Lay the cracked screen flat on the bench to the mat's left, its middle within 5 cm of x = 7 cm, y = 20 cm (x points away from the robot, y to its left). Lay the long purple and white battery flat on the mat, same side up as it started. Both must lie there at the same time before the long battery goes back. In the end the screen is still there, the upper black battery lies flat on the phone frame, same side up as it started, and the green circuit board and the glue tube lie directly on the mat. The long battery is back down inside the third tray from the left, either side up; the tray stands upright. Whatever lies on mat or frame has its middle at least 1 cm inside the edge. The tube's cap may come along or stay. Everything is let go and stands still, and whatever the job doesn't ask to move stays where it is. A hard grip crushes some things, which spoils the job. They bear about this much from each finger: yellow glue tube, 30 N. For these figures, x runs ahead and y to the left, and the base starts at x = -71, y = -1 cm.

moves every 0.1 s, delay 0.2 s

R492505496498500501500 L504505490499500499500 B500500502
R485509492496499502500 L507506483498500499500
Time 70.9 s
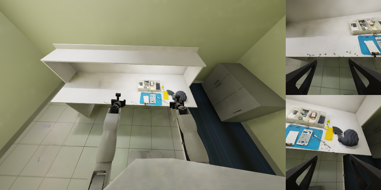C553 R586682361510562578599484501088e578649210 L439677364492559580599513500089e449649211 E500553

R471518483492499504500 L515517463495499498500
R458526476489498506500 L520525448493499497500
R449531472487497507500 L525530439492499496500
R447532471487497507500 L526533437491499497500
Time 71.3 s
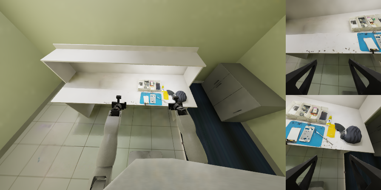C553 R583685358508566574599485502088e577649209 L441679358491561579599513501089e451649206 E500553

R455527475489498506500 L526531437491499497500
R460524479490499506500 L526528439492499496500
R472518485492499504500 L525528438492499496500
R480513489495499503500 L525530438492499497500
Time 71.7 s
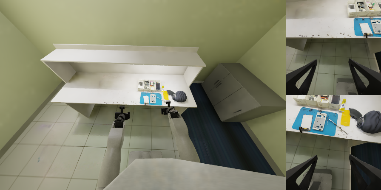C553 R562697346498579561600496508088e567649205 L452693332493571570600508502089e459646185 E500553

R491506495 L526530437492499497500e506483455
R497503498 L525529438492499496500e503482457
Re508500502 L522525444492500496500
Re510500503 L515522450493499498500
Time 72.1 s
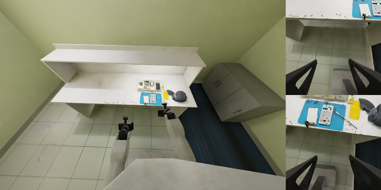C553 R554701342494582557600500510088e564649203 L463704308495579561600503504089e465641168 E500553

R502501501 L512515465496499498500
R502500501 L512509477498500498500e493492486
L506503490e489497494
hold
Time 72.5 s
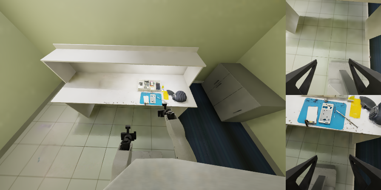C553 R554701342494583556600501509088e565649203 L468713290497584554600500506089e467635157 E500553

L494498504
L498498504
L500497503
L500498503
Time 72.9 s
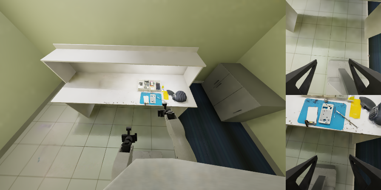C553 R554701342494583556600501509088e565649204 L470714287498585553600499505089e465634155 E500553

L500498503
L500499502
hold
hold
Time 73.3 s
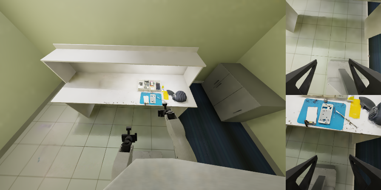C553 R554701342494583556600501509088e566649204 L470714288497584554600500505089e465634155 E500553

hold
B504498500
B509496500
B513494500
B517493500
B518492500
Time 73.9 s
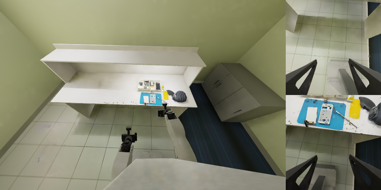C553 R554701342494583556600501509088e566649204 L469714288497584554600500505089e465634155 E500553

B519492500
B519492500
B519492500
B518492500
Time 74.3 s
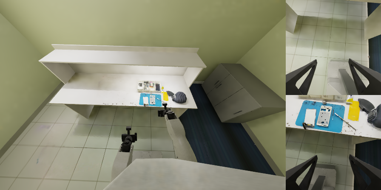C554 R558707343494583556600501509088e569654205 L473719289497584554600500505089e468640156 E500553

B518492500
B518492500
B518492500
B519492500
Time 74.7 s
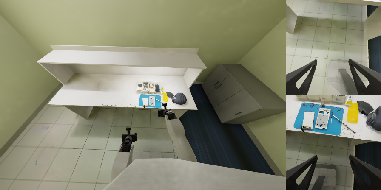C554 R555706344494583556600501510088e567654206 L470718289497584554600500506089e467639157 E500553

B519492500
B519492500
B519492500
B518492500
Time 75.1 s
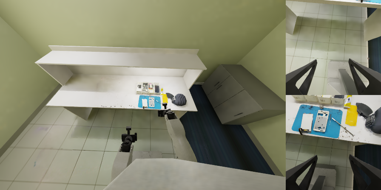C554 R559705343494583556600501510088e571653205 L475718289497584554600500506089e471638156 E500553

B518492501
B518492500
B518492500
B519492500
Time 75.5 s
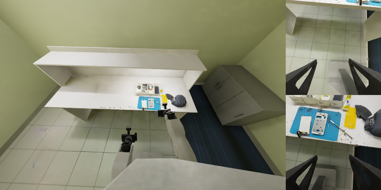C554 R557703339494583556599501510088e570650201 L472715284497584554600500506089e469636151 E500553

B519492500
B519492500
B519492500
B518492500
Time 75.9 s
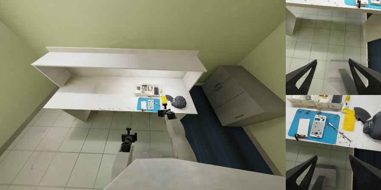C554 R555707341494583556599501510088e567655203 L470720287497584554600500506089e467640154 E500553

B518492500
B518492500
B518492500
B519492500
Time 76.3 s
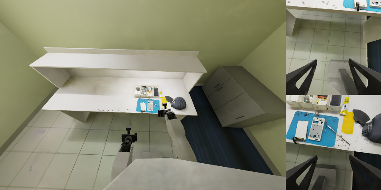C554 R555706344494583556599501510088e568653206 L471718289497584554600500506089e468639156 E500553

B519492500
B519492500
B519492500
B518492500
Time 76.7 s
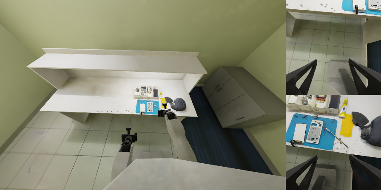C554 R556706343494583556600501510088e568653204 L472718289497584554600500506089e468639156 E500553

B518492500
B518492500
B518492500
B519492500
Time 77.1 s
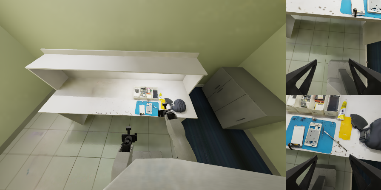C553 R556704346493583556599501511088e570651208 L472716291496584554600500507089e470637158 E500553

B519492500
B519492500
B519492500
B518492500
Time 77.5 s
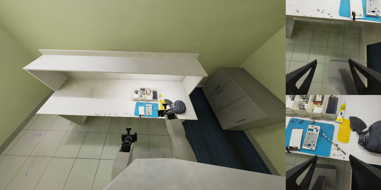C554 R558702343494583556600501510088e570650204 L473715288497584554600500506089e469635156 E500553

B518492500
B518492500
B518492500
B519492500
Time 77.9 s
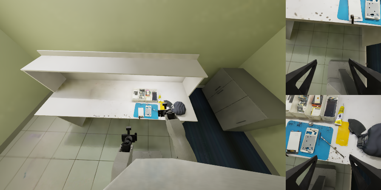C553 R554704345494583556600501510088e566652207 L470716291497584554600500506089e466637158 E500553

B519492500
B519492500
B519492500
B518492500
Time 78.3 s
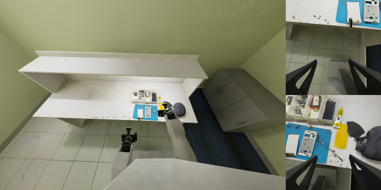C554 R554705342494583556599501510088e567652203 L469717287497584554600500506089e466638154 E500553

B518492500
B518492500
B518492500
B519492500
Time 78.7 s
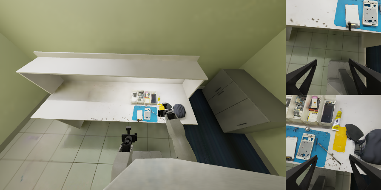C555 R562708340494583556599501510088e575656202 L477720285497584554600500507089e475641152 E500553

B519492500
B519492500
B519492500
B518492500
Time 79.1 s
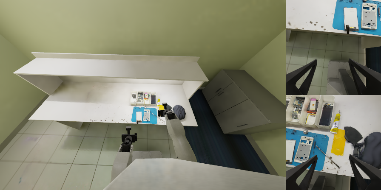C554 R558707341494583556599501510088e571655203 L473719286497584554600500506089e470640153 E500553

B518492500
B518492500
B518492500
B519492500
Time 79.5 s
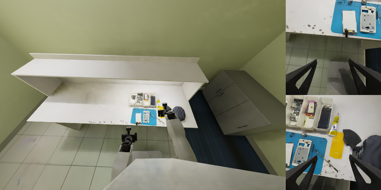C554 R554706342494583556599501510088e566654204 L469719288497584554600500506089e466639155 E500553

B519492500
B519492500
B519492500
B518492500
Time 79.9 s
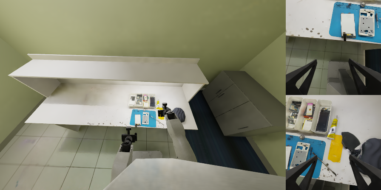C554 R557705345494583556599501510088e569652206 L472717290497584554600500506089e469638157 E500553

B518492500
B518492500
B518492500
B519492500
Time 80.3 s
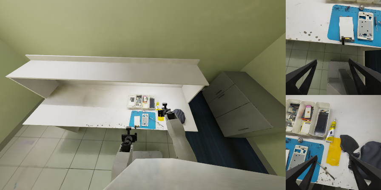C554 R557704346494583556600501510088e569652207 L473717291497584554600500506089e469637158 E500553

B519492500
B519492500
B519492500
B518492500
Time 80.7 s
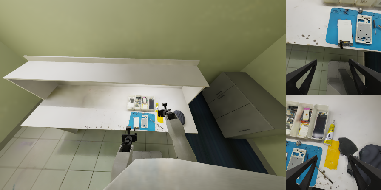C554 R557708343494583556600501510088e569656205 L472720289497584554600500506089e468641156 E500553

B518492500
B518492500
B518492500
B519492500
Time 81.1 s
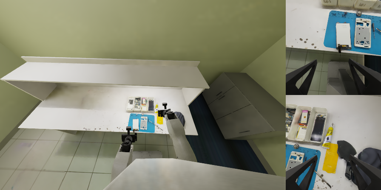C554 R554705345493583556599501511088e569652207 L471717289496584554600500507089e469638156 E500553

B519492500
B519492500
B519492500
B518492500
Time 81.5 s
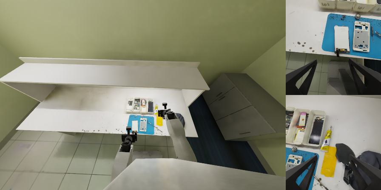C554 R558704350494583556599501510088e570651211 L473716295497584554600500506089e470637162 E500553

B518492500
B518492500
B518492500
B519492500
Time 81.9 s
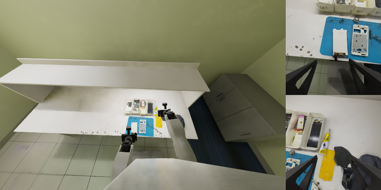C554 R554704344494583556599501510088e567652206 L470717290497584554600500506089e467637157 E500553

B519492500
B519492500
B519492500
B518492500
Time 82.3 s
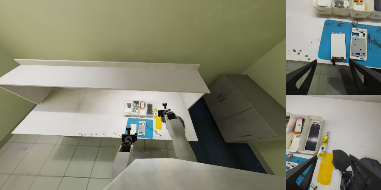C554 R554703341495583556600501508088e564651202 L468716287498584554600500504089e463636155 E500553

B518492500
B518492500
B518492500
B519492500
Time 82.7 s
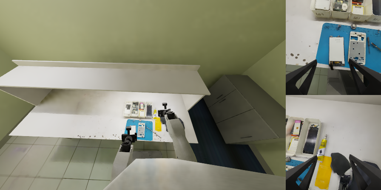C554 R558705343494583556600501510088e570652204 L473717289497584554600500506089e469638156 E500553

B519492500
B514494500
B509496500
B505497500
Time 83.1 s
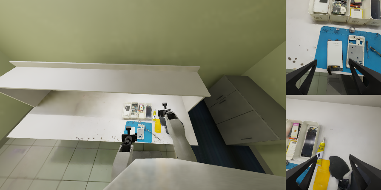C554 R558704343494583556600501509088e569652204 L473717289497584554600500505089e468637156 E500553

hold
hold
hold
hold
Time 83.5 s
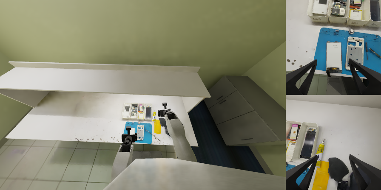C554 R556705341494583556600501509088e567653203 L471718287497584554600500505089e466638155 E500553

L499507504498500500500
L499515507496500500500
L500523511496500500500
L499526513497500500500e491512522
L499522508e488508516
L498515504
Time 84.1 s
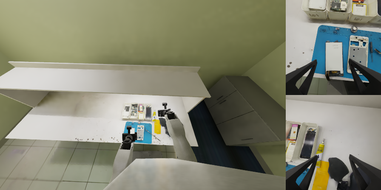C554 R556705341494583556600501509088e567653203 L471724289497586550600500505089e466641159 E500553

L497510502
L499510501
L500507501
L500501502e494501502
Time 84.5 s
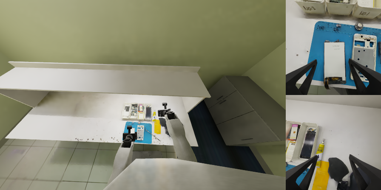C554 R556705341494583556600501509088e567653203 L470730290497587549600501505089e463643163 E500553

L500499502e494501501
L501499502
L499499502
L499499502
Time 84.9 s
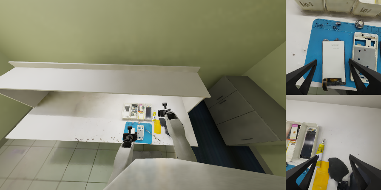C554 R556705341494583556600501509088e567653203 L471731290498587549600500505089e462643163 E500553

hold
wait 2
L499503500
L499506500
L500505500
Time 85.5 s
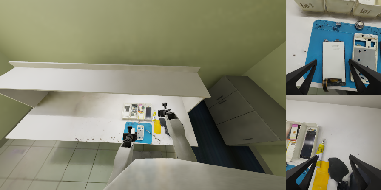C554 R556705341494583556600501509088e567653203 L471731291498587549600500505089e462643163 E500553

L500505499
L500505500
L500506499
L500506499e492501502
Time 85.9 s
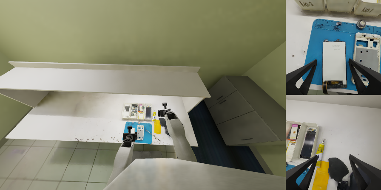C554 R556705341494583556600501509088e567653203 L470733291497587549600500505089e462643164 E500553

L501505499e491501503
L500500500
hold
hold
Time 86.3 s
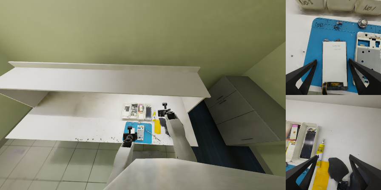C554 R556705341494583556600501509088e567653203 L470734291497587550600501505089e460644165 E500553

hold
L501500500500500500473
L501500500500500500473
L501500500500500500484
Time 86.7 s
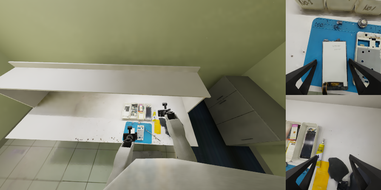C554 R556705341494583556600501509088e567653203 L470734291497587550600501505083e460644165 E500553

L500500500500500500492
L500500500500500500492
L500500500500500500492
L500494501
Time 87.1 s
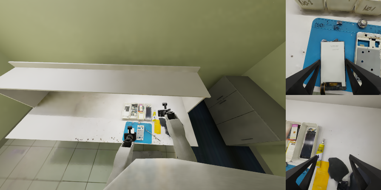C554 R556705341494583556600501509088e567653203 L470734291497587550600501505070e460644165 E500553

L500487502
L499478503
L498472504
L497477502
L497484500
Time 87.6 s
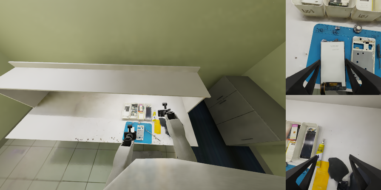C554 R556705341494583556600501509088e567653203 L471728293498587550600500504070e460644164 E500553

L498493499
L498498498e494499498
L499500497e494499499
L498500498
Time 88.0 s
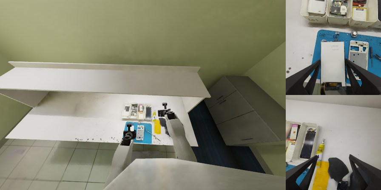C554 R556705341494583556600501509088e567653203 L470722294498587550600500505070e459643164 E500553

hold
hold
hold
hold
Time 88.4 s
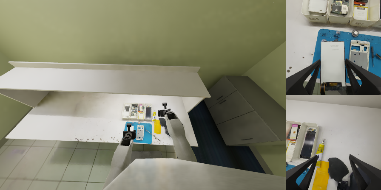C554 R556705341494583556600501509088e567653203 L470723294497587550600500505070e458643164 E500553

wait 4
B501504500
B501509500
B501514500
B501518500
B501520500
B501521500
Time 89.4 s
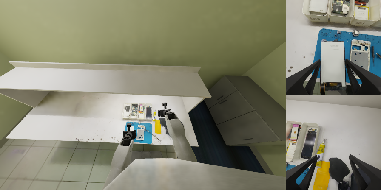C554 R556705341494583556600501509088e567653203 L470723293497587550600500505070e458643163 E500553

B501521500
B501521500
B501520500
B501520500
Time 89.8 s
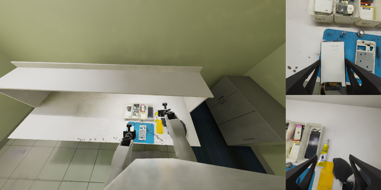C554 R554704344494583556599501510088e566652206 L468722295497587550600500506070e457642165 E500553

B501520500
B501520500
B501520500
B501520500
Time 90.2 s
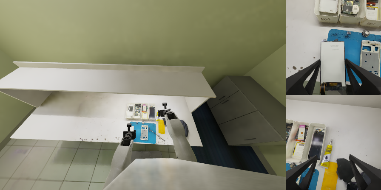C554 R556702343493583556599501511088e570649205 L471719294497587550600500506070e461639164 E500553

B501520500
B501520500
B501520500
B501520500
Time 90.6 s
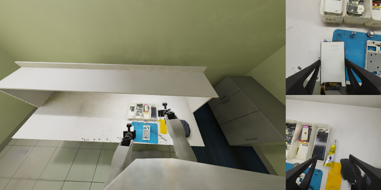C554 R555705343495583556600501509088e565653204 L469723295498587550600500504070e456643165 E500553

B501520500
B501521500
B501521500
B501521500
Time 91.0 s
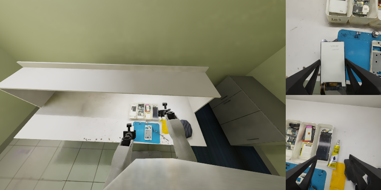C554 R551704341495583556600501509088e561652203 L465721293497587550600500505070e452642163 E500553

B501520500
B501520500
B501520500
B501520500
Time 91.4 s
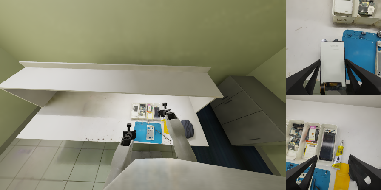C554 R555706343494583556600501510088e567653204 L469723295497587550600500505070e458644164 E500553

B501520500
B501520500
B501520500
B501520500
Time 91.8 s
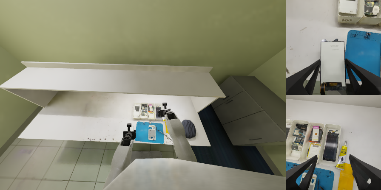C554 R554704342494583556599501510088e566652204 L468722294497587550600500506070e458642164 E500553

B501520500
B501520500
B501521500
B501521500
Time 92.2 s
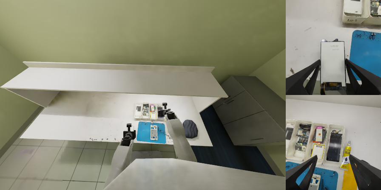C553 R554706349494583556600501509088e566654210 L468723301497587550600500505070e457644171 E500553

B501521500
B501520500
B501520500
B501520500
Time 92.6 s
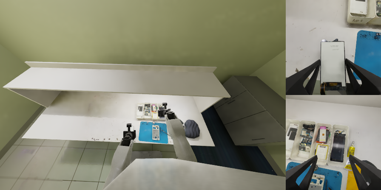C553 R561702348493583556599501511088e575649210 L476719299497587550600500507070e466640169 E500553

B501520500
B501520500
B501520500
B501520500
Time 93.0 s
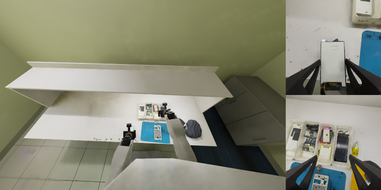C555 R553709336494583556599501510088e566656197 L468726287497587550600500506070e457647157 E500553

B501520500
B501520500
B501520500
B501521500
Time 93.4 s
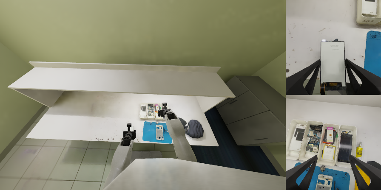C553 R555702346494583556599501510088e568649208 L470719297497587550600500506070e460640167 E500553

B501516500
B501511500
B501506500
hold
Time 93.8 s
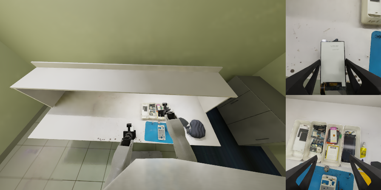C554 R554705344494583556599501511088e567653206 L469722295497587550600500506070e459643165 E500553

hold
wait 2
R500506509499500500494 L506501503500505500490
R500511518498500499494 L512501506500511500490
R499516531498500499484 L522502512500521500490
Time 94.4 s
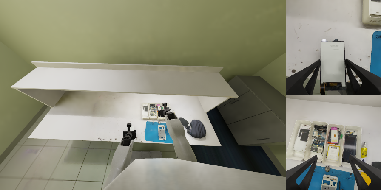C554 R554705344494583556599500511087e567653207 L469722295497587550600500506070e457643165 E500553

R498516540498500500487 L524502519501527501490
R499519545498500500479 L518506521501525501490e447506540
R498520547497500500486 L510511519501520502490e457505539
R497520541498500500483e503492550 L501519514501510502490
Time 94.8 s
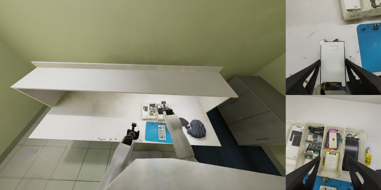C554 R555713354495585552599499510068e567652219 L481724297513587548597498478070e446644171 E500553

R496519535498500500491e504491544 L496524509501502502490
R499517521499499499495 L501520503
R504516508 L504515499
R505515500 L503506501500501500518
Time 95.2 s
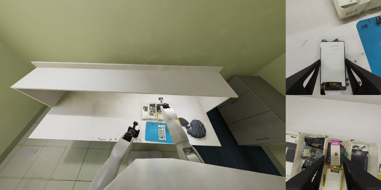C554 R551721369494586550599501511048e566650236 L481731302517587547594501466070e436646180 E500553

R503514498 L500502502500500500518
R501508499 L499499504500500500514
L500499503e496500504
R500498502 L499499503
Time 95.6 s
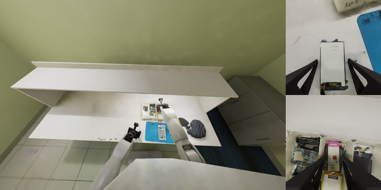C554 R553727369495587549599500511048e566649239 L482734301517587546594500465085e437646181 E500553

R500498502 L500499503
L498500502
hold
hold
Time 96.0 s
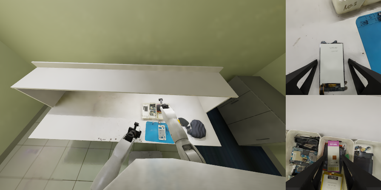C554 R553727369495587549599500511048e566649239 L483734301518587546594499465086e437646181 E500553

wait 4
R501502502
R501504504
R501503505
R501503503
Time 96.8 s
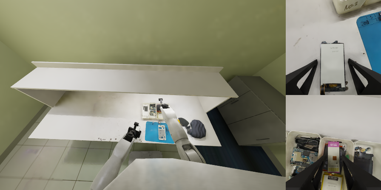C554 R553727370495587549599500511048e566649239 L482734301518587546594499465086e437646182 E500553

R500504501
R500506497
R499506495
R499505494e507501496
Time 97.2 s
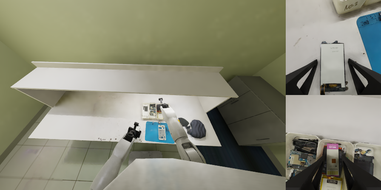C554 R553729371495587550599500511048e566649241 L482734302518587546594499465086e437646182 E500553

R499506493e508501496
R502507492
R505506493
R504506493
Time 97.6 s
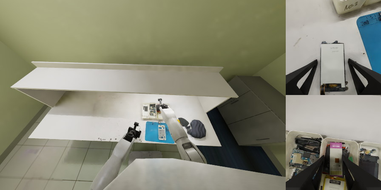C554 R551730370494586550599501512048e568649241 L482734302518587546594499465086e437646182 E500553

R503508492
R503509491
R500500500500500500500
hold
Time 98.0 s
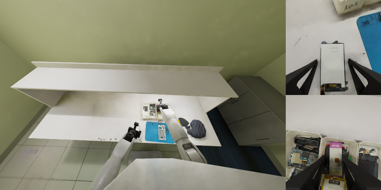C554 R551730370494586551599500512048e568649240 L482734302518587546594499465086e437646182 E500553

hold
R501502498
R501502498499500500478
R501501498500500500478
R500501498500500500487
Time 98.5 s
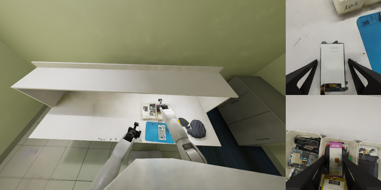C554 R552730370494586551599500512044e568649240 L482734302518587546594499465086e437646182 E500553

hold
hold
hold
R502499499499500501512
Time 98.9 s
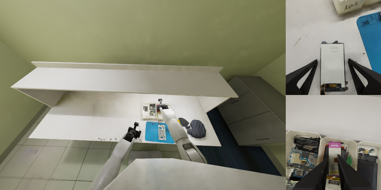C554 R552730370494586551599500512025e568649240 L482734302518587546594499465086e437646182 E500553

R503497500499500503512
R505496500499500503519
R507495502499500503514
R505496501500500502509
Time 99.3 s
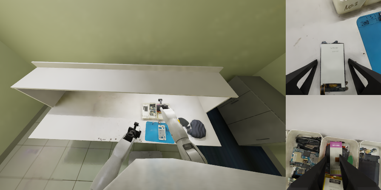C554 R552729369491586550599503512037e569649240 L482734302518587546594499465086e437646182 E500553

R502496502
R500497502
hold
R499499502
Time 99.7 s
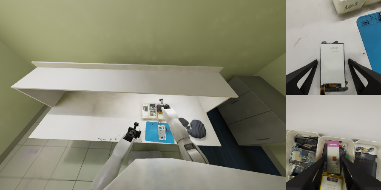C554 R553729369490586549599505512046e570649240 L482734302518587546594499465086e437646182 E500553

R499499502
R500499502
R500499501
R500501500500500499500
R500504499
R500505499500499498500
R501506498
R501505499
R501504500500500498500
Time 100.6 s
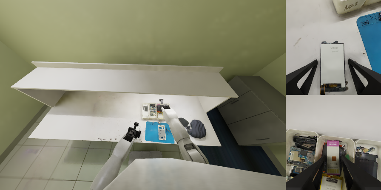C554 R554730369490586549599505512046e570649240 L482734302518587546594499465086e437646182 E500553

R501503500
R501503499
R501502499
R501502499
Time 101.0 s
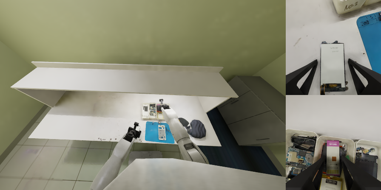C554 R554730369491586550599503512046e570649240 L482734302518587546594499465086e437646182 E500553

R502502499
R501502499
R501502499
R501501499
R501502498
R500501498
R500501499
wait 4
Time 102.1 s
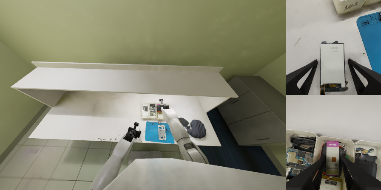C554 R554730370492586550599502512046e570649240 L482734302518587546594499465086e437646182 E500553

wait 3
R500500499500500500480
R500500499500500500480
R501500499500500500487
R499500499500500500492
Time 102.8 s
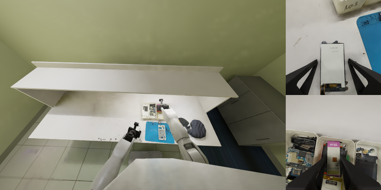C554 R554730370492586550599502512037e570649240 L482734302518587546594499465086e437646182 E500553

R500500499500500500492
R500500499500500500492
R499491496 L500489500
R498481493 L500479500
R495472481500496501490 L502472510500509500496
R491464476502492501490 L502473519499517501500
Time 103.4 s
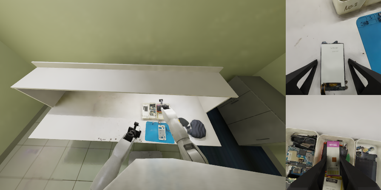C554 R553730367493587549599502512034e571649238 L483731302518587546594500465086e435646183 E500553

R489469462503486501490 L497482526500520503493
R484480448502481500490 L492485536502517504500
R479492440501480499490 L494491533501517503494
R477496442501483499490 L499495526500518502500e469490550
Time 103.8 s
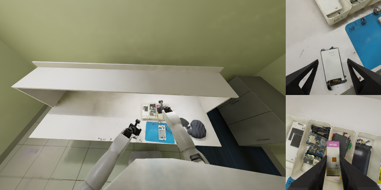C554 R549719355485587548597502526034e578651225 L485724307527588540584499446080e424645192 E500553

R471496447502484500490 L497496526500517503494
R466494450502483501490e531492474 L496494529501517503500
R463495450502483501490e530491479 L494493532501516503493
R465494451502483501490 L496492531501516502495
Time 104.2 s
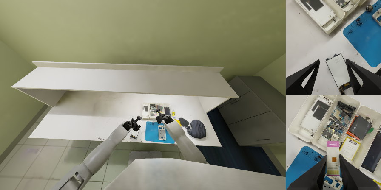C554 R540721329476588542588501548034e592650208 L486723315534589531568499427073e414642210 E500553

R473496457502485501490 L498492530501516502494
R474499460502485501490 L499493529501517502500
R480507471502490501490 L499493530500518502493
R486514481502495501490 L498492532500518502495
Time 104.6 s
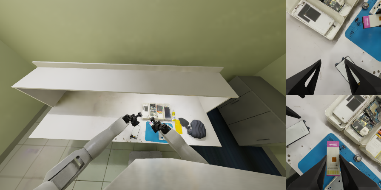C554 R526721308467587536575501567034e601647201 L486721324539590522549500413065e408637226 E500553

R494519491 L498492533501517502493
R496521497 L500491532501517502500
R495513502 L501493526500514502495
R494507504 L502494522500512501500
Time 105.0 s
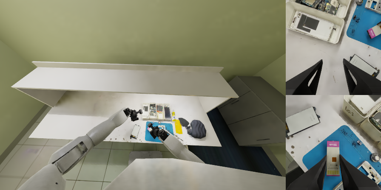C554 R523729299465588534570500572034e603646198 L485720334541591511526500403056e407633242 E500553

R495500507501499502514 L503496513501507500500
R495496507501499502510 L502499505
R496495507501500501508
R495496505 L502502497
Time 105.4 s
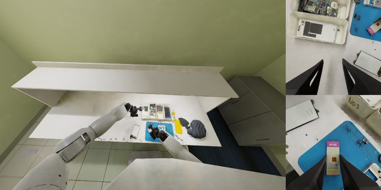C554 R523733298465587534570500572039e602646198 L485718341541591506513500401053e409630252 E500553

R495495505 L502502496
R495495506 L501501497
R495495506 L500501497
R496496504
R496496504
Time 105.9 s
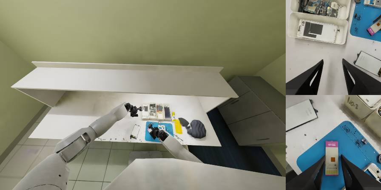C554 R523733299465587534570500572042e602647198 L485718341541591506512501401053e409630252 E500553

R498497502
R500498502
hold
hold
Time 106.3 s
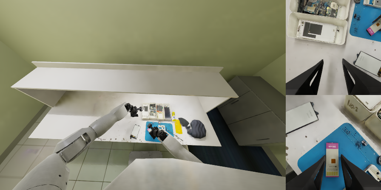C554 R522733299464587534570500572042e601647198 L486718341541591506512501401053e409630251 E500553

R500489500
R500478500
R506463510499496498506
R516456519497492494506
R525470529497491491509
R526483540499491491507
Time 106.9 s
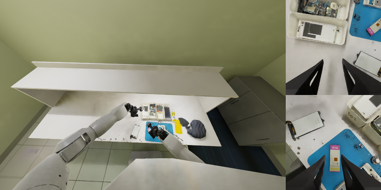C554 R521724299463588530566503575045e604646201 L486718341541591505512501401053e409630251 E500553

R524497535498491491510
R522502528496490492508
R524501529497491492510
R526500532497491491507
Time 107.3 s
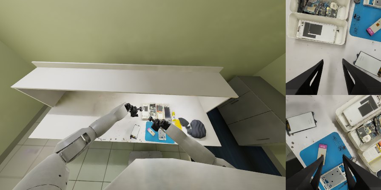C554 R527717310468592523558499582052e612643216 L486718341541591505512501401053e409630251 E500553

R525498535498491491509
R524497535498491491507
R524497534497491491510
R524497535497491491507
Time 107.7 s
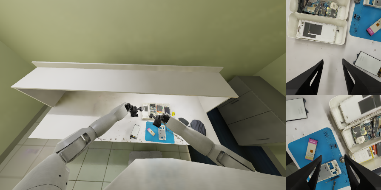C554 R534719319476596512544500590063e617638235 L486718341541591505512501401053e409630251 E500553

R525497537498490491510
R525497539498490491508
R527497542497489491512
R528497544496488490509
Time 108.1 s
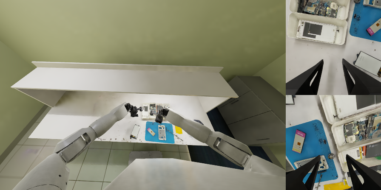C554 R541720329485599504531501595072e619631251 L486718341541591505512501401053e409630251 E500553

R525499549497490491509
R520502553498492493505
R511505554500496496500
R506509548
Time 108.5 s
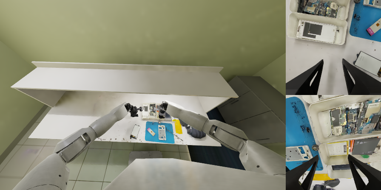C554 R552722343497600496517504598082e616624267 L486718341541591505512501401053e409630251 E500553

R500510534
R497511521
R495510516
R494509515
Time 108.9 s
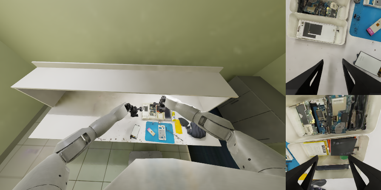C554 R555725360500600497515503599083e604622277 L486718341541591505512501401053e409630251 E500553

R495506513
R495505511
R497503506
R499502502
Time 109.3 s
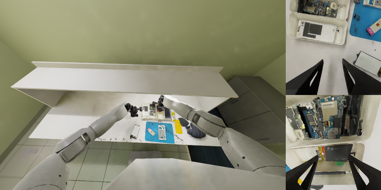C554 R553728365499600496515504599083e596623280 L486718341541591505512501401053e409630251 E500553

hold
hold
hold
R499503504
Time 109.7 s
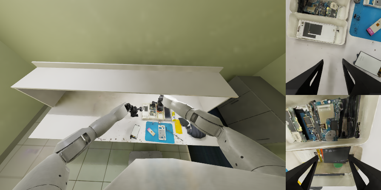C554 R552729366499600496515504599083e593623282 L486718341541591505512501401053e409630251 E500553

R496507507
R495508506
R493507503
R497505501
R500502500
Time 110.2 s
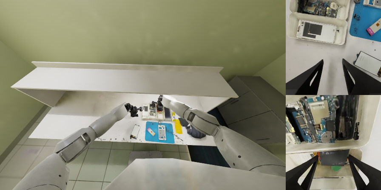C554 R552731367500600496515504599083e589623283 L486718341541591505512501401053e409630251 E500553

R500500500500501500485
R500500500500501500485
R500500500500500500489
R501500500500500500491
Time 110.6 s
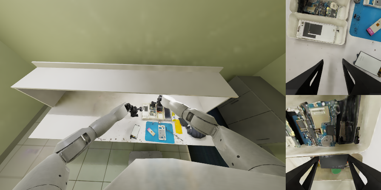C554 R551732367499600496515504599078e588623283 L486718341541591505512501401053e409630251 E500553

R500500500500500500492
R500500499500500500492
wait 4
R503493495
R507486490
R509481477
R510480466
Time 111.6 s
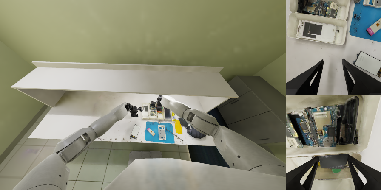C554 R550730367499600497514503599077e591623282 L486718341541591505512501401053e409630251 E500553

R507481451
R505482443
R502489435
R500496431499498500490
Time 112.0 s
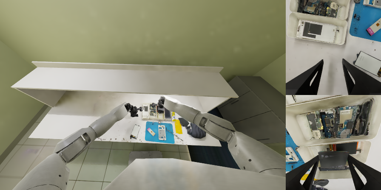C554 R551721353499600498515503599077e608623274 L486718341541591505512501401053e409630251 E500553

R498502427499496500490
R496504426499495500490
R496506426499496500490e523508455
R497507426499496500490e519509453
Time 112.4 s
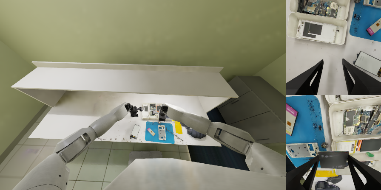C554 R550718328499600497512503599077e623624260 L486718341541591505512501401053e409630251 E500553

R497514432e513510456
R498519439
R501520458
R502516473
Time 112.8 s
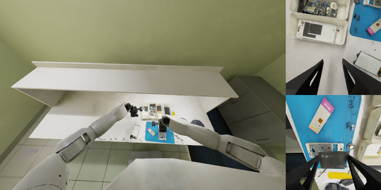C554 R548722302499600497507503600077e630627245 L486718341541591505512501401053e409630251 E500553

R502507491
hold
R501499502
R501499503
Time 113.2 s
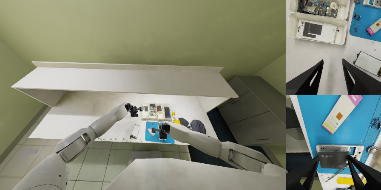C554 R549727292499600496507504600077e630629238 L486718341541591505512501401053e409630251 E500553

hold
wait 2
R501506502
R502512504
R501514503
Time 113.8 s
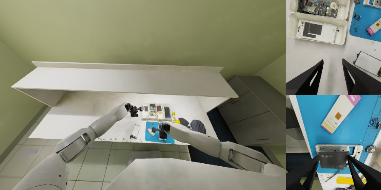C554 R549727293499600496507504600077e630629238 L486718341541591505512501401053e409630251 E500553

R499512500
R496506498500500500514
R496503497499500500514e495505494
R498502497499500500511e497504494
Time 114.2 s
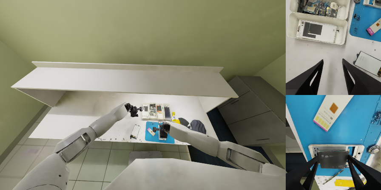C554 R551731295500600497508503600078e629630238 L486718341541591505512501401053e409630251 E500553

R498502496
R498502496
R498502496
R498501497
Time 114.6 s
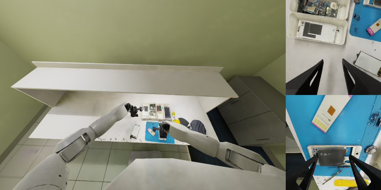C554 R551731296500600497508503600087e628631237 L486718341541591505512501401053e409630251 E500553

R499501498
hold
hold
hold
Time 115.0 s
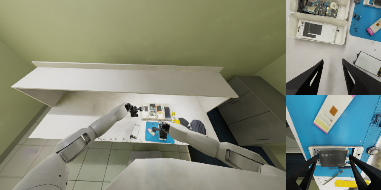C554 R550731295500600497508503600087e628631237 L486718341541591505512501401053e409630251 E500553

hold
R499488500
R499477500
R493476502502505504500
R491481507505510506500
R486492503506514509492e490515463
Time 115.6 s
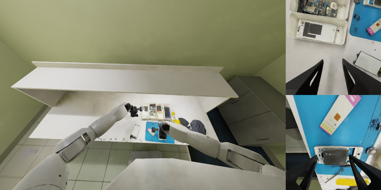C554 R548728293499600496507504600087e629630237 L486718341541591505512501401053e409630251 E500553

R480501492504515510492e482521454
R474506487504516512488e476524449
R467504488504517514493e470524448
R466503491505518515490e465523446
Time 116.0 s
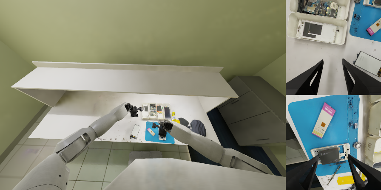C554 R546723299489599506525497597079e627634227 L486718341541591505512501401053e409630251 E500553

R468502495506520514493e461522445
R466502495506521515489e455521443
R463503492506521516492e449518441
R463505492506521517488e446515443
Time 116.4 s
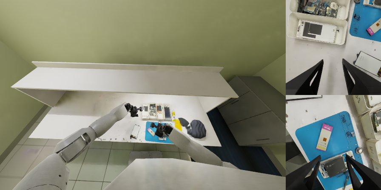C554 R536723299476596518546495589067e617641210 L486718341541591505512501401053e409630251 E500553

R465506492506521516492e445511448
R476512492503513510495e461507468
R486518491500505504500
R496516498
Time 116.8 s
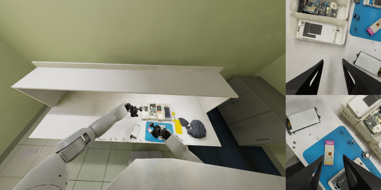C554 R526723299466588533566497575054e601646193 L486718341541591505512501401053e409630251 E500553

R504511505
R503505506
R502501504
R501499503
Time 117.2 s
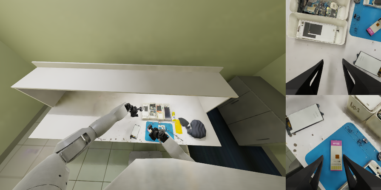C554 R522730296463587533569501572054e595647190 L486718340541591505512501401053e409630251 E500553

R502499503
R501499503
R501499503
R501499502
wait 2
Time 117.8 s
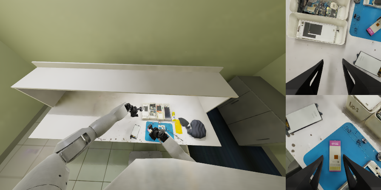C554 R523730296464587534569501572054e595647190 L486718340541591505512501401053e409630251 E500553

hold
R501503503
R501506506
R501509506
R499509504
R498506500
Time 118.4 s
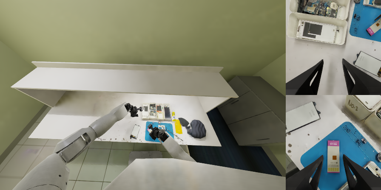C554 R523732298464587534569500572054e595647191 L486718340541591505512501401053e409630251 E500553

R498503498
R499501499500500500472
R499501499500500500472
R499501499500500500483
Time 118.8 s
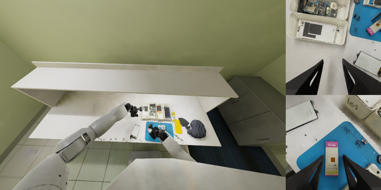C554 R523733299464587534569500572049e594648192 L486718340541591505512501401053e409630251 E500553

R500501499499500500492
R500501499499500500492
R500501499500500500492
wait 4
R500489501
R500478502
R504459513500502500490
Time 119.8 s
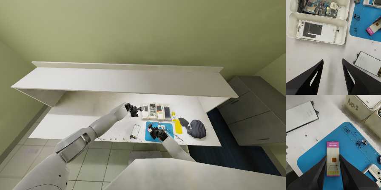C554 R523733299464587534569500572034e594648192 L486718340541591505512501401053e409630251 E500553

R509446524501504501490
R524462543501511501490
R532481559502516501490
R537495565501518500490
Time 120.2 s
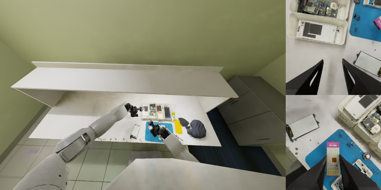C554 R524722302465587534571501570034e595647192 L486718340541591505512501401053e409630251 E500553

R529495563500517501490
R528495563500518501490
R529495563501518501490
R526496562501517501490
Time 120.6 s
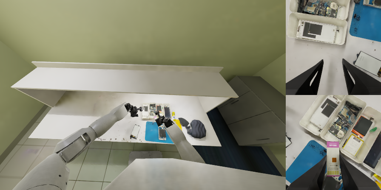C554 R541718328477587543587499549034e587651204 L486718341541591505512501401053e409630251 E500553

R523497561501516501490
R511501557501513502490
R502503553501509502490
R496503541501506502490
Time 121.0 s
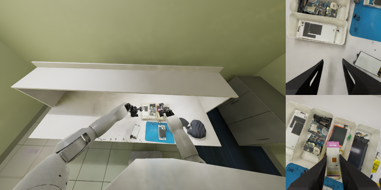C554 R553719351488587547596498527034e575652219 L486718341541591505512501401053e409630251 E500553

R496501531501505501490
R497499516501503501490
R499499506
hold
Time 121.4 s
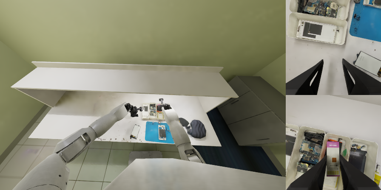C554 R553721365491587549598499519034e568651233 L486718341541591505512501401053e409630251 E500553

hold
hold
R502507501
R503516502
R503521502
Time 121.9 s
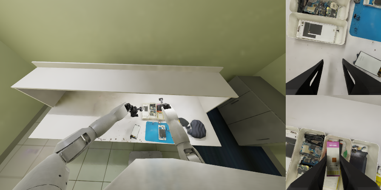C554 R552721366491587549598500518034e567650234 L486718341541591505512501401053e409630251 E500553

R501521501
R499513503
R499509503
R499503503500499500514
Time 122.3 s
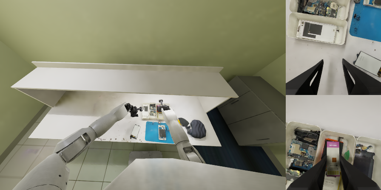C554 R554730366492587549598499518034e567650236 L486718341541591505512501401053e409630251 E500553

R499500503500499500510
R500498502500500500508
hold
hold
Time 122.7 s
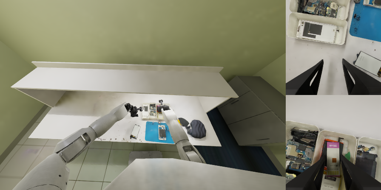C554 R554731367491587549598500518042e567650237 L486718341541591505512501401053e409630251 E500553

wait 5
R500489499 L510500502501500503500
R499478497 L520501503503501505500
R512467490501503502500 L543500505506503509500
R525464481501505503500 L561497508508504512500
R548481469500509505500 L573493512510504514500
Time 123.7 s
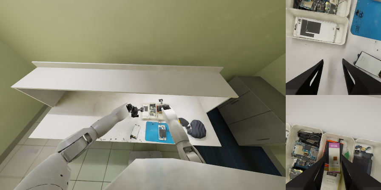C554 R553725367491587549598501518042e567650235 L488720340534594507512503401053e413631253 E500553

R563498463499512506500 L577492514510504514500
R567508460498514506500 L573493514510504514500
R563507461499513506500 L569495514510504514500
R550503468500511507500e515501472 L556501512508503511500e561504515
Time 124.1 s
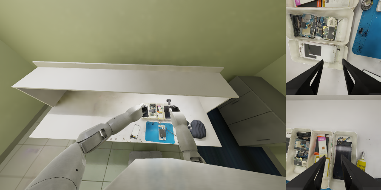C554 R572716357491586551600508504042e572652223 L513720342515598516504516401053e430634261 E500553

R543502473500509506500e514500478 L544509511507502509500e556505506
R528506483500505503500 L526513506503501504500
R517510491 L510515500
R503512497 L498512500
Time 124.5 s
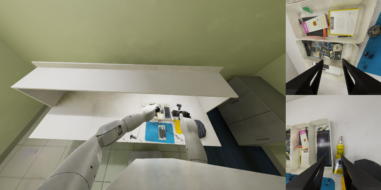C554 R592718346491585551598517488042e577652214 L532721347502596526497526404053e450635267 E500553

R499512499 L494510501
R498507500 L499507500
R499502501 L500505501e507505492
Re507499499 L500503500e506505492
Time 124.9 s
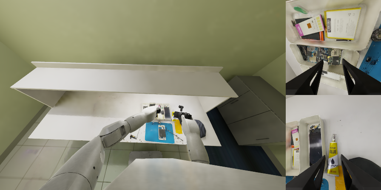C554 R596722344492586551598517487042e579652213 L532726347501597526497526403053e454636267 E500553

Re507499499 L502503497
L502503495
R503500499 L501501498
hold
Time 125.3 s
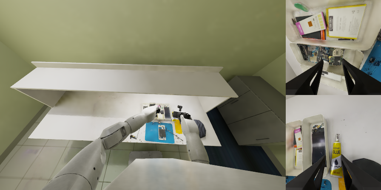C554 R593722345490585552598518488042e579652213 L532727348501596527498527404053e455637265 E500553

hold
hold
hold
hold
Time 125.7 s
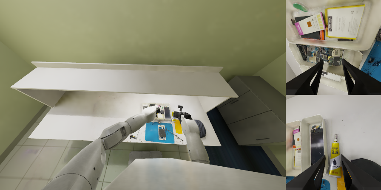C554 R594722345491585552598518488042e579652213 L532727348501596526498526404053e455637265 E500553

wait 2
R501501503498501503500 L497503500
R502503506496501507500 L494506501
R502512507496500506500 L494508501
R504516508499500503500 L496508500
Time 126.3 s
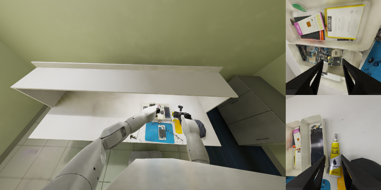C554 R594723345489586550597520487042e580652214 L532728348501597526498526404053e456637265 E500553

R503519503 L498508499
R501518500e508498505 L500507500
R499515498e509499503 L501503500e506505492
R501511499 Le505505492
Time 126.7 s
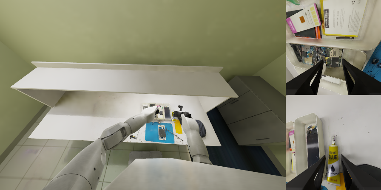C554 R595729347485586549596524486042e582652219 L530731348501597526497526403053e456638264 E500553

R502505501 L501501498
R501501501 L501502497
hold
hold
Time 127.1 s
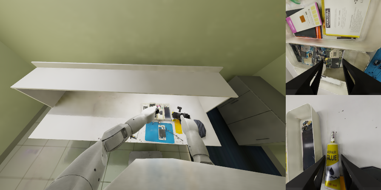C554 R595733346485586548596524487042e583651219 L530731348501597526498526403053e458639262 E500553

hold
R500500501500500500495 L500500500500501500495
R500500501500500500495 L499500500500501500495
R500499501500500500495 L499500500500500500492
R500500500500500500492 L500500500500500501492
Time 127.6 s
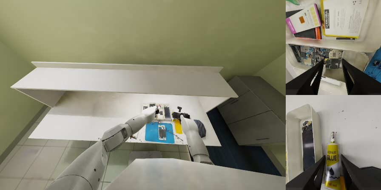C554 R595733346485586548596524487041e583651219 L530731348501597526497526403049e458639262 E500553

R500500500499500500495 L500500500500500500492
R500500500499500500492 L499500500500500500494
R500500500500500500492 L500500500500500500495
R500500500500500500495 L500500500500500500495
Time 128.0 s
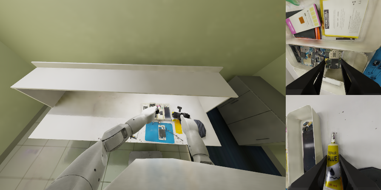C554 R595733347485586548596524487033e583651219 L530731348501597526497526404044e458639262 E500553

R500500499500500500492 L500500501500500500506
R499500499500500500495
R500500499500500500492
R500501500500500500495
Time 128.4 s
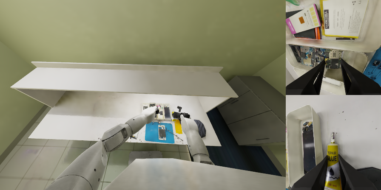C554 R595733347485587548596524487028e583651220 L530731348501597526497526404043e458639262 E500553

R500500500500500500495
R500500500500500500506
hold
hold
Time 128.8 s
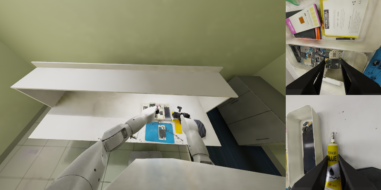C554 R595733347485587548596524487028e583651220 L530731348501597526497526404043e457639262 E500553

hold
L500488498
L500476496
R501490499 L502468483
R502481497 L498466473
R501467494 L494479451500502500500e467511472
R501459491e507500479 L491493434498503500500e468515460
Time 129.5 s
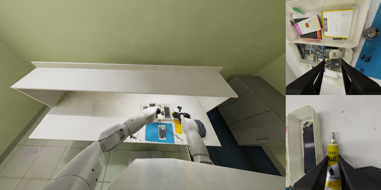C554 R595731346485587547596524487028e584651219 L532722343501597525497525403043e452639261 E500553

R484470487501492501500e521497477 L484508418492505501500
R470484484500483500500 L478515414487507502500
R462496480499479500500 L472511428488508502500
R464500480499481499500 L471506439489508502500e469503467
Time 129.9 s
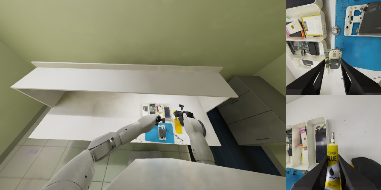C554 R591718344481586548597525493028e588651212 L529720317502598519491519402043e439642250 E500553

R465499483500482499500 L475507444490507502500e477505464
R466498485501482499500e534490499 L480514441490507502500
R474498489501486499500e531490502 L491519448492505500500
R486497493500490499500 L495518472497502500500e501508471
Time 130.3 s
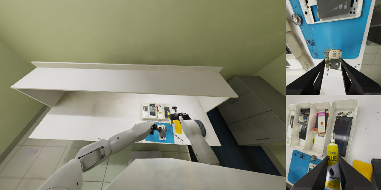C554 R574719335469587539595525519028e598649208 L518723296500600506482505402043e428643239 E500553

R499496501501496499500 L498508494e505507480
R501495504 L502502497
R500497503 L504499496
R500498501 L503498500
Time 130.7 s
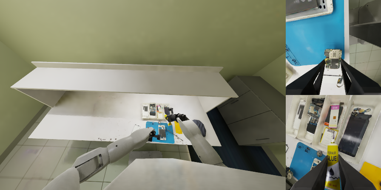C554 R568719332465587535592525530028e605646209 L516729285499600500479500402043e427645230 E500553

L502498500
L502499500
hold
hold
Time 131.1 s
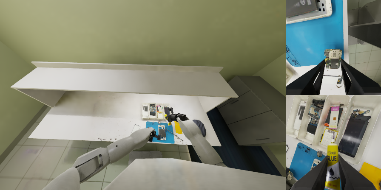C554 R567718332465587536592525530028e605646209 L516728284499600500478500402043e427645230 E500553

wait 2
L503507502
L507513503
L506515502e517508488
L504512501e515508483
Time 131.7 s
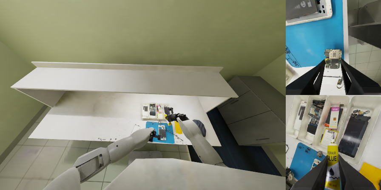C554 R567718332465586536592525530028e606646209 L517730285500600500478500402043e428646230 E500553

Re509497503 L502508496500499500514
Re509497503 L502505492499500500508
R502499502 L500503495
R501499502 L499501499
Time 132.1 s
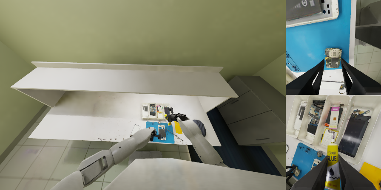C554 R567718332465587535592525531028e606646209 L519733286500600501479501402050e433648227 E500553

hold
R498501499
hold
hold
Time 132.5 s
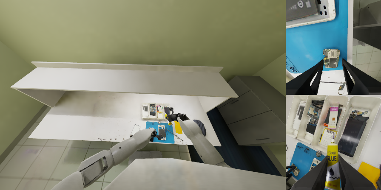C554 R569718332465587536592524531028e608645209 L519733285500600500478500402052e433648226 E500553

L499491500
L499481500
R490501495500497500500 L492465505500498498500
R480501490500494500500e512495503 L482456511501496497500e479495490
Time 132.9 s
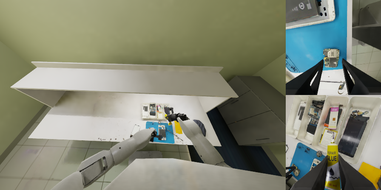C554 R568718332465586536592525531028e608645210 L520732285500600500478500402052e432648226 E500553

R461501481500487500500e516493504 L461464523501491494504e472494477
R452500475500483500500 L447479528502488491500
R448498475501481499500 L440493514498488491507
R442498474501481500500 L437496512498488492505
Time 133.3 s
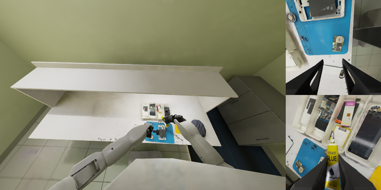C554 R556719326460586531587526541028e611644210 L511716293508600503487504401053e425646222 E500553

R440498473500481500500 L441493518499487491507e477491470
R442499474501481500500e503498520 L441490523500487490505e482492473
R449502479501482500500e502498524 L446491519500487490506
R457506484501484500500 L449492515498488490500
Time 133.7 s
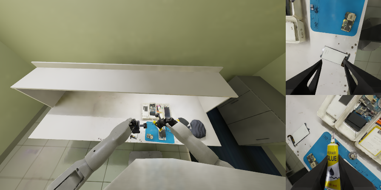C554 R532720313454587519573525563028e612644214 L486712302520598505507504400061e413641212 E500553

R480512497502492499500 L451493515499490492506
R493517503 L455494518500491493500
R500512502 L469496512500493495500
R499505499 L479499506499495497500
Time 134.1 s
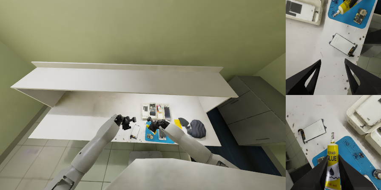C554 R518723307450586511560525576028e611644221 L466708310533594509523501403067e408639206 E500553

R499501498e504498504 L492500501
Re504498504
hold
R502499502
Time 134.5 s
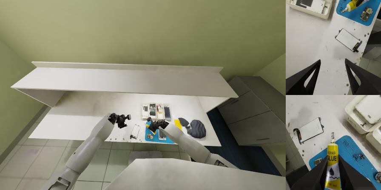C554 R517726306451586511561524576028e610644221 L459707313535593511529501404068e406638205 E500553

R502500501
hold
hold
hold
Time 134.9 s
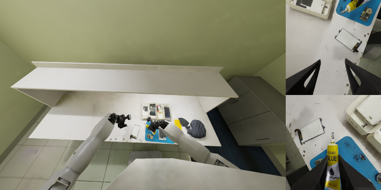C554 R517725307451586511561525575028e610644222 L459707313535593511529501404068e406638205 E500553

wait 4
R502506502
R503514502
R503516502
R502514500
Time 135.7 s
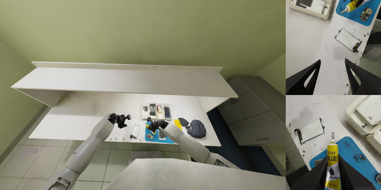C554 R517726307450586512560524576028e610644222 L459707313536593511529500404068e406638205 E500553

R499507500499500500516
R497501500500500501516
R497499501500500500511
hold
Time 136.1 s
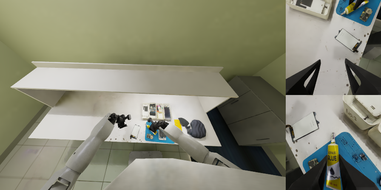C554 R520731307451587511561524575036e610644223 L459707313536593511529500404068e406638205 E500553

hold
hold
hold
hold
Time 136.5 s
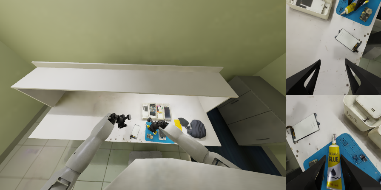C554 R519731307451586511561525575041e610644223 L459707313536593511529500404068e406638205 E500553

hold
hold
R500491500
R500481500
R508465498501501500505
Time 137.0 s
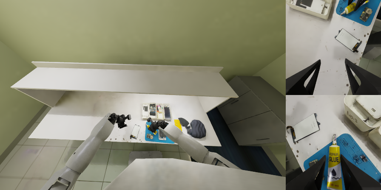C554 R519731307451587511561525575041e610644223 L459707313536593511529500404068e406638205 E500553

R520455497502502498505
R544465491503503493512
R557479485504504491511e545476478
R564487480503504490515e547472476
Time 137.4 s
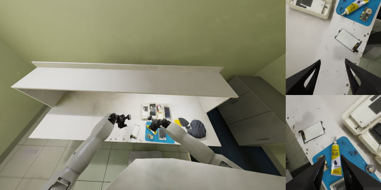C554 R522716308453587514562521575045e616641220 L459707313536593511529500404068e406638205 E500553

R568489480503504489511
R560489483503504490512
R549490485503503492508
R533494487502502495508e527477490
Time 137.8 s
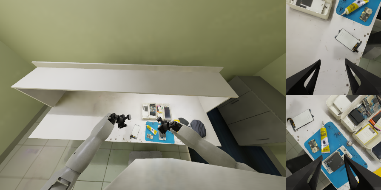C554 R543710304464591522568510572059e630633212 L459707313536593511529500404068e406638205 E500553

R523496489501501497505e522481497
R511497494
R506497500
R502499501
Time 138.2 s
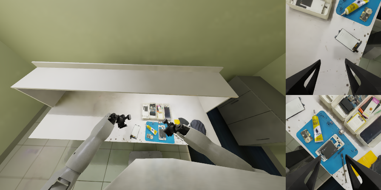C554 R558708299473593526571501570067e640625207 L459707313536593511529500404068e406638205 E500553

hold
hold
hold
hold
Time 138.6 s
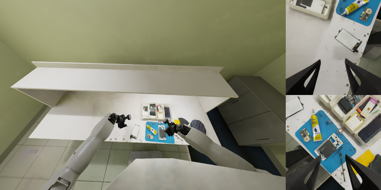C554 R559707300474593526571501570067e641624207 L459707313536593511529500404068e406638205 E500553

hold
hold
hold
hold
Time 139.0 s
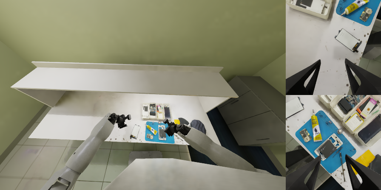C554 R559707300473593526571501570067e641624207 L459707313536593511529500404068e406638205 E500553

hold
hold
hold
hold
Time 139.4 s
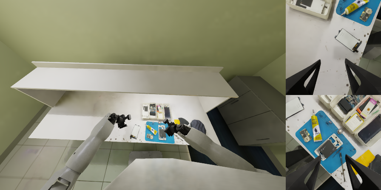C554 R559707300473593526571501570067e641624207 L459707313536593511529500404068e406638205 E500553

done
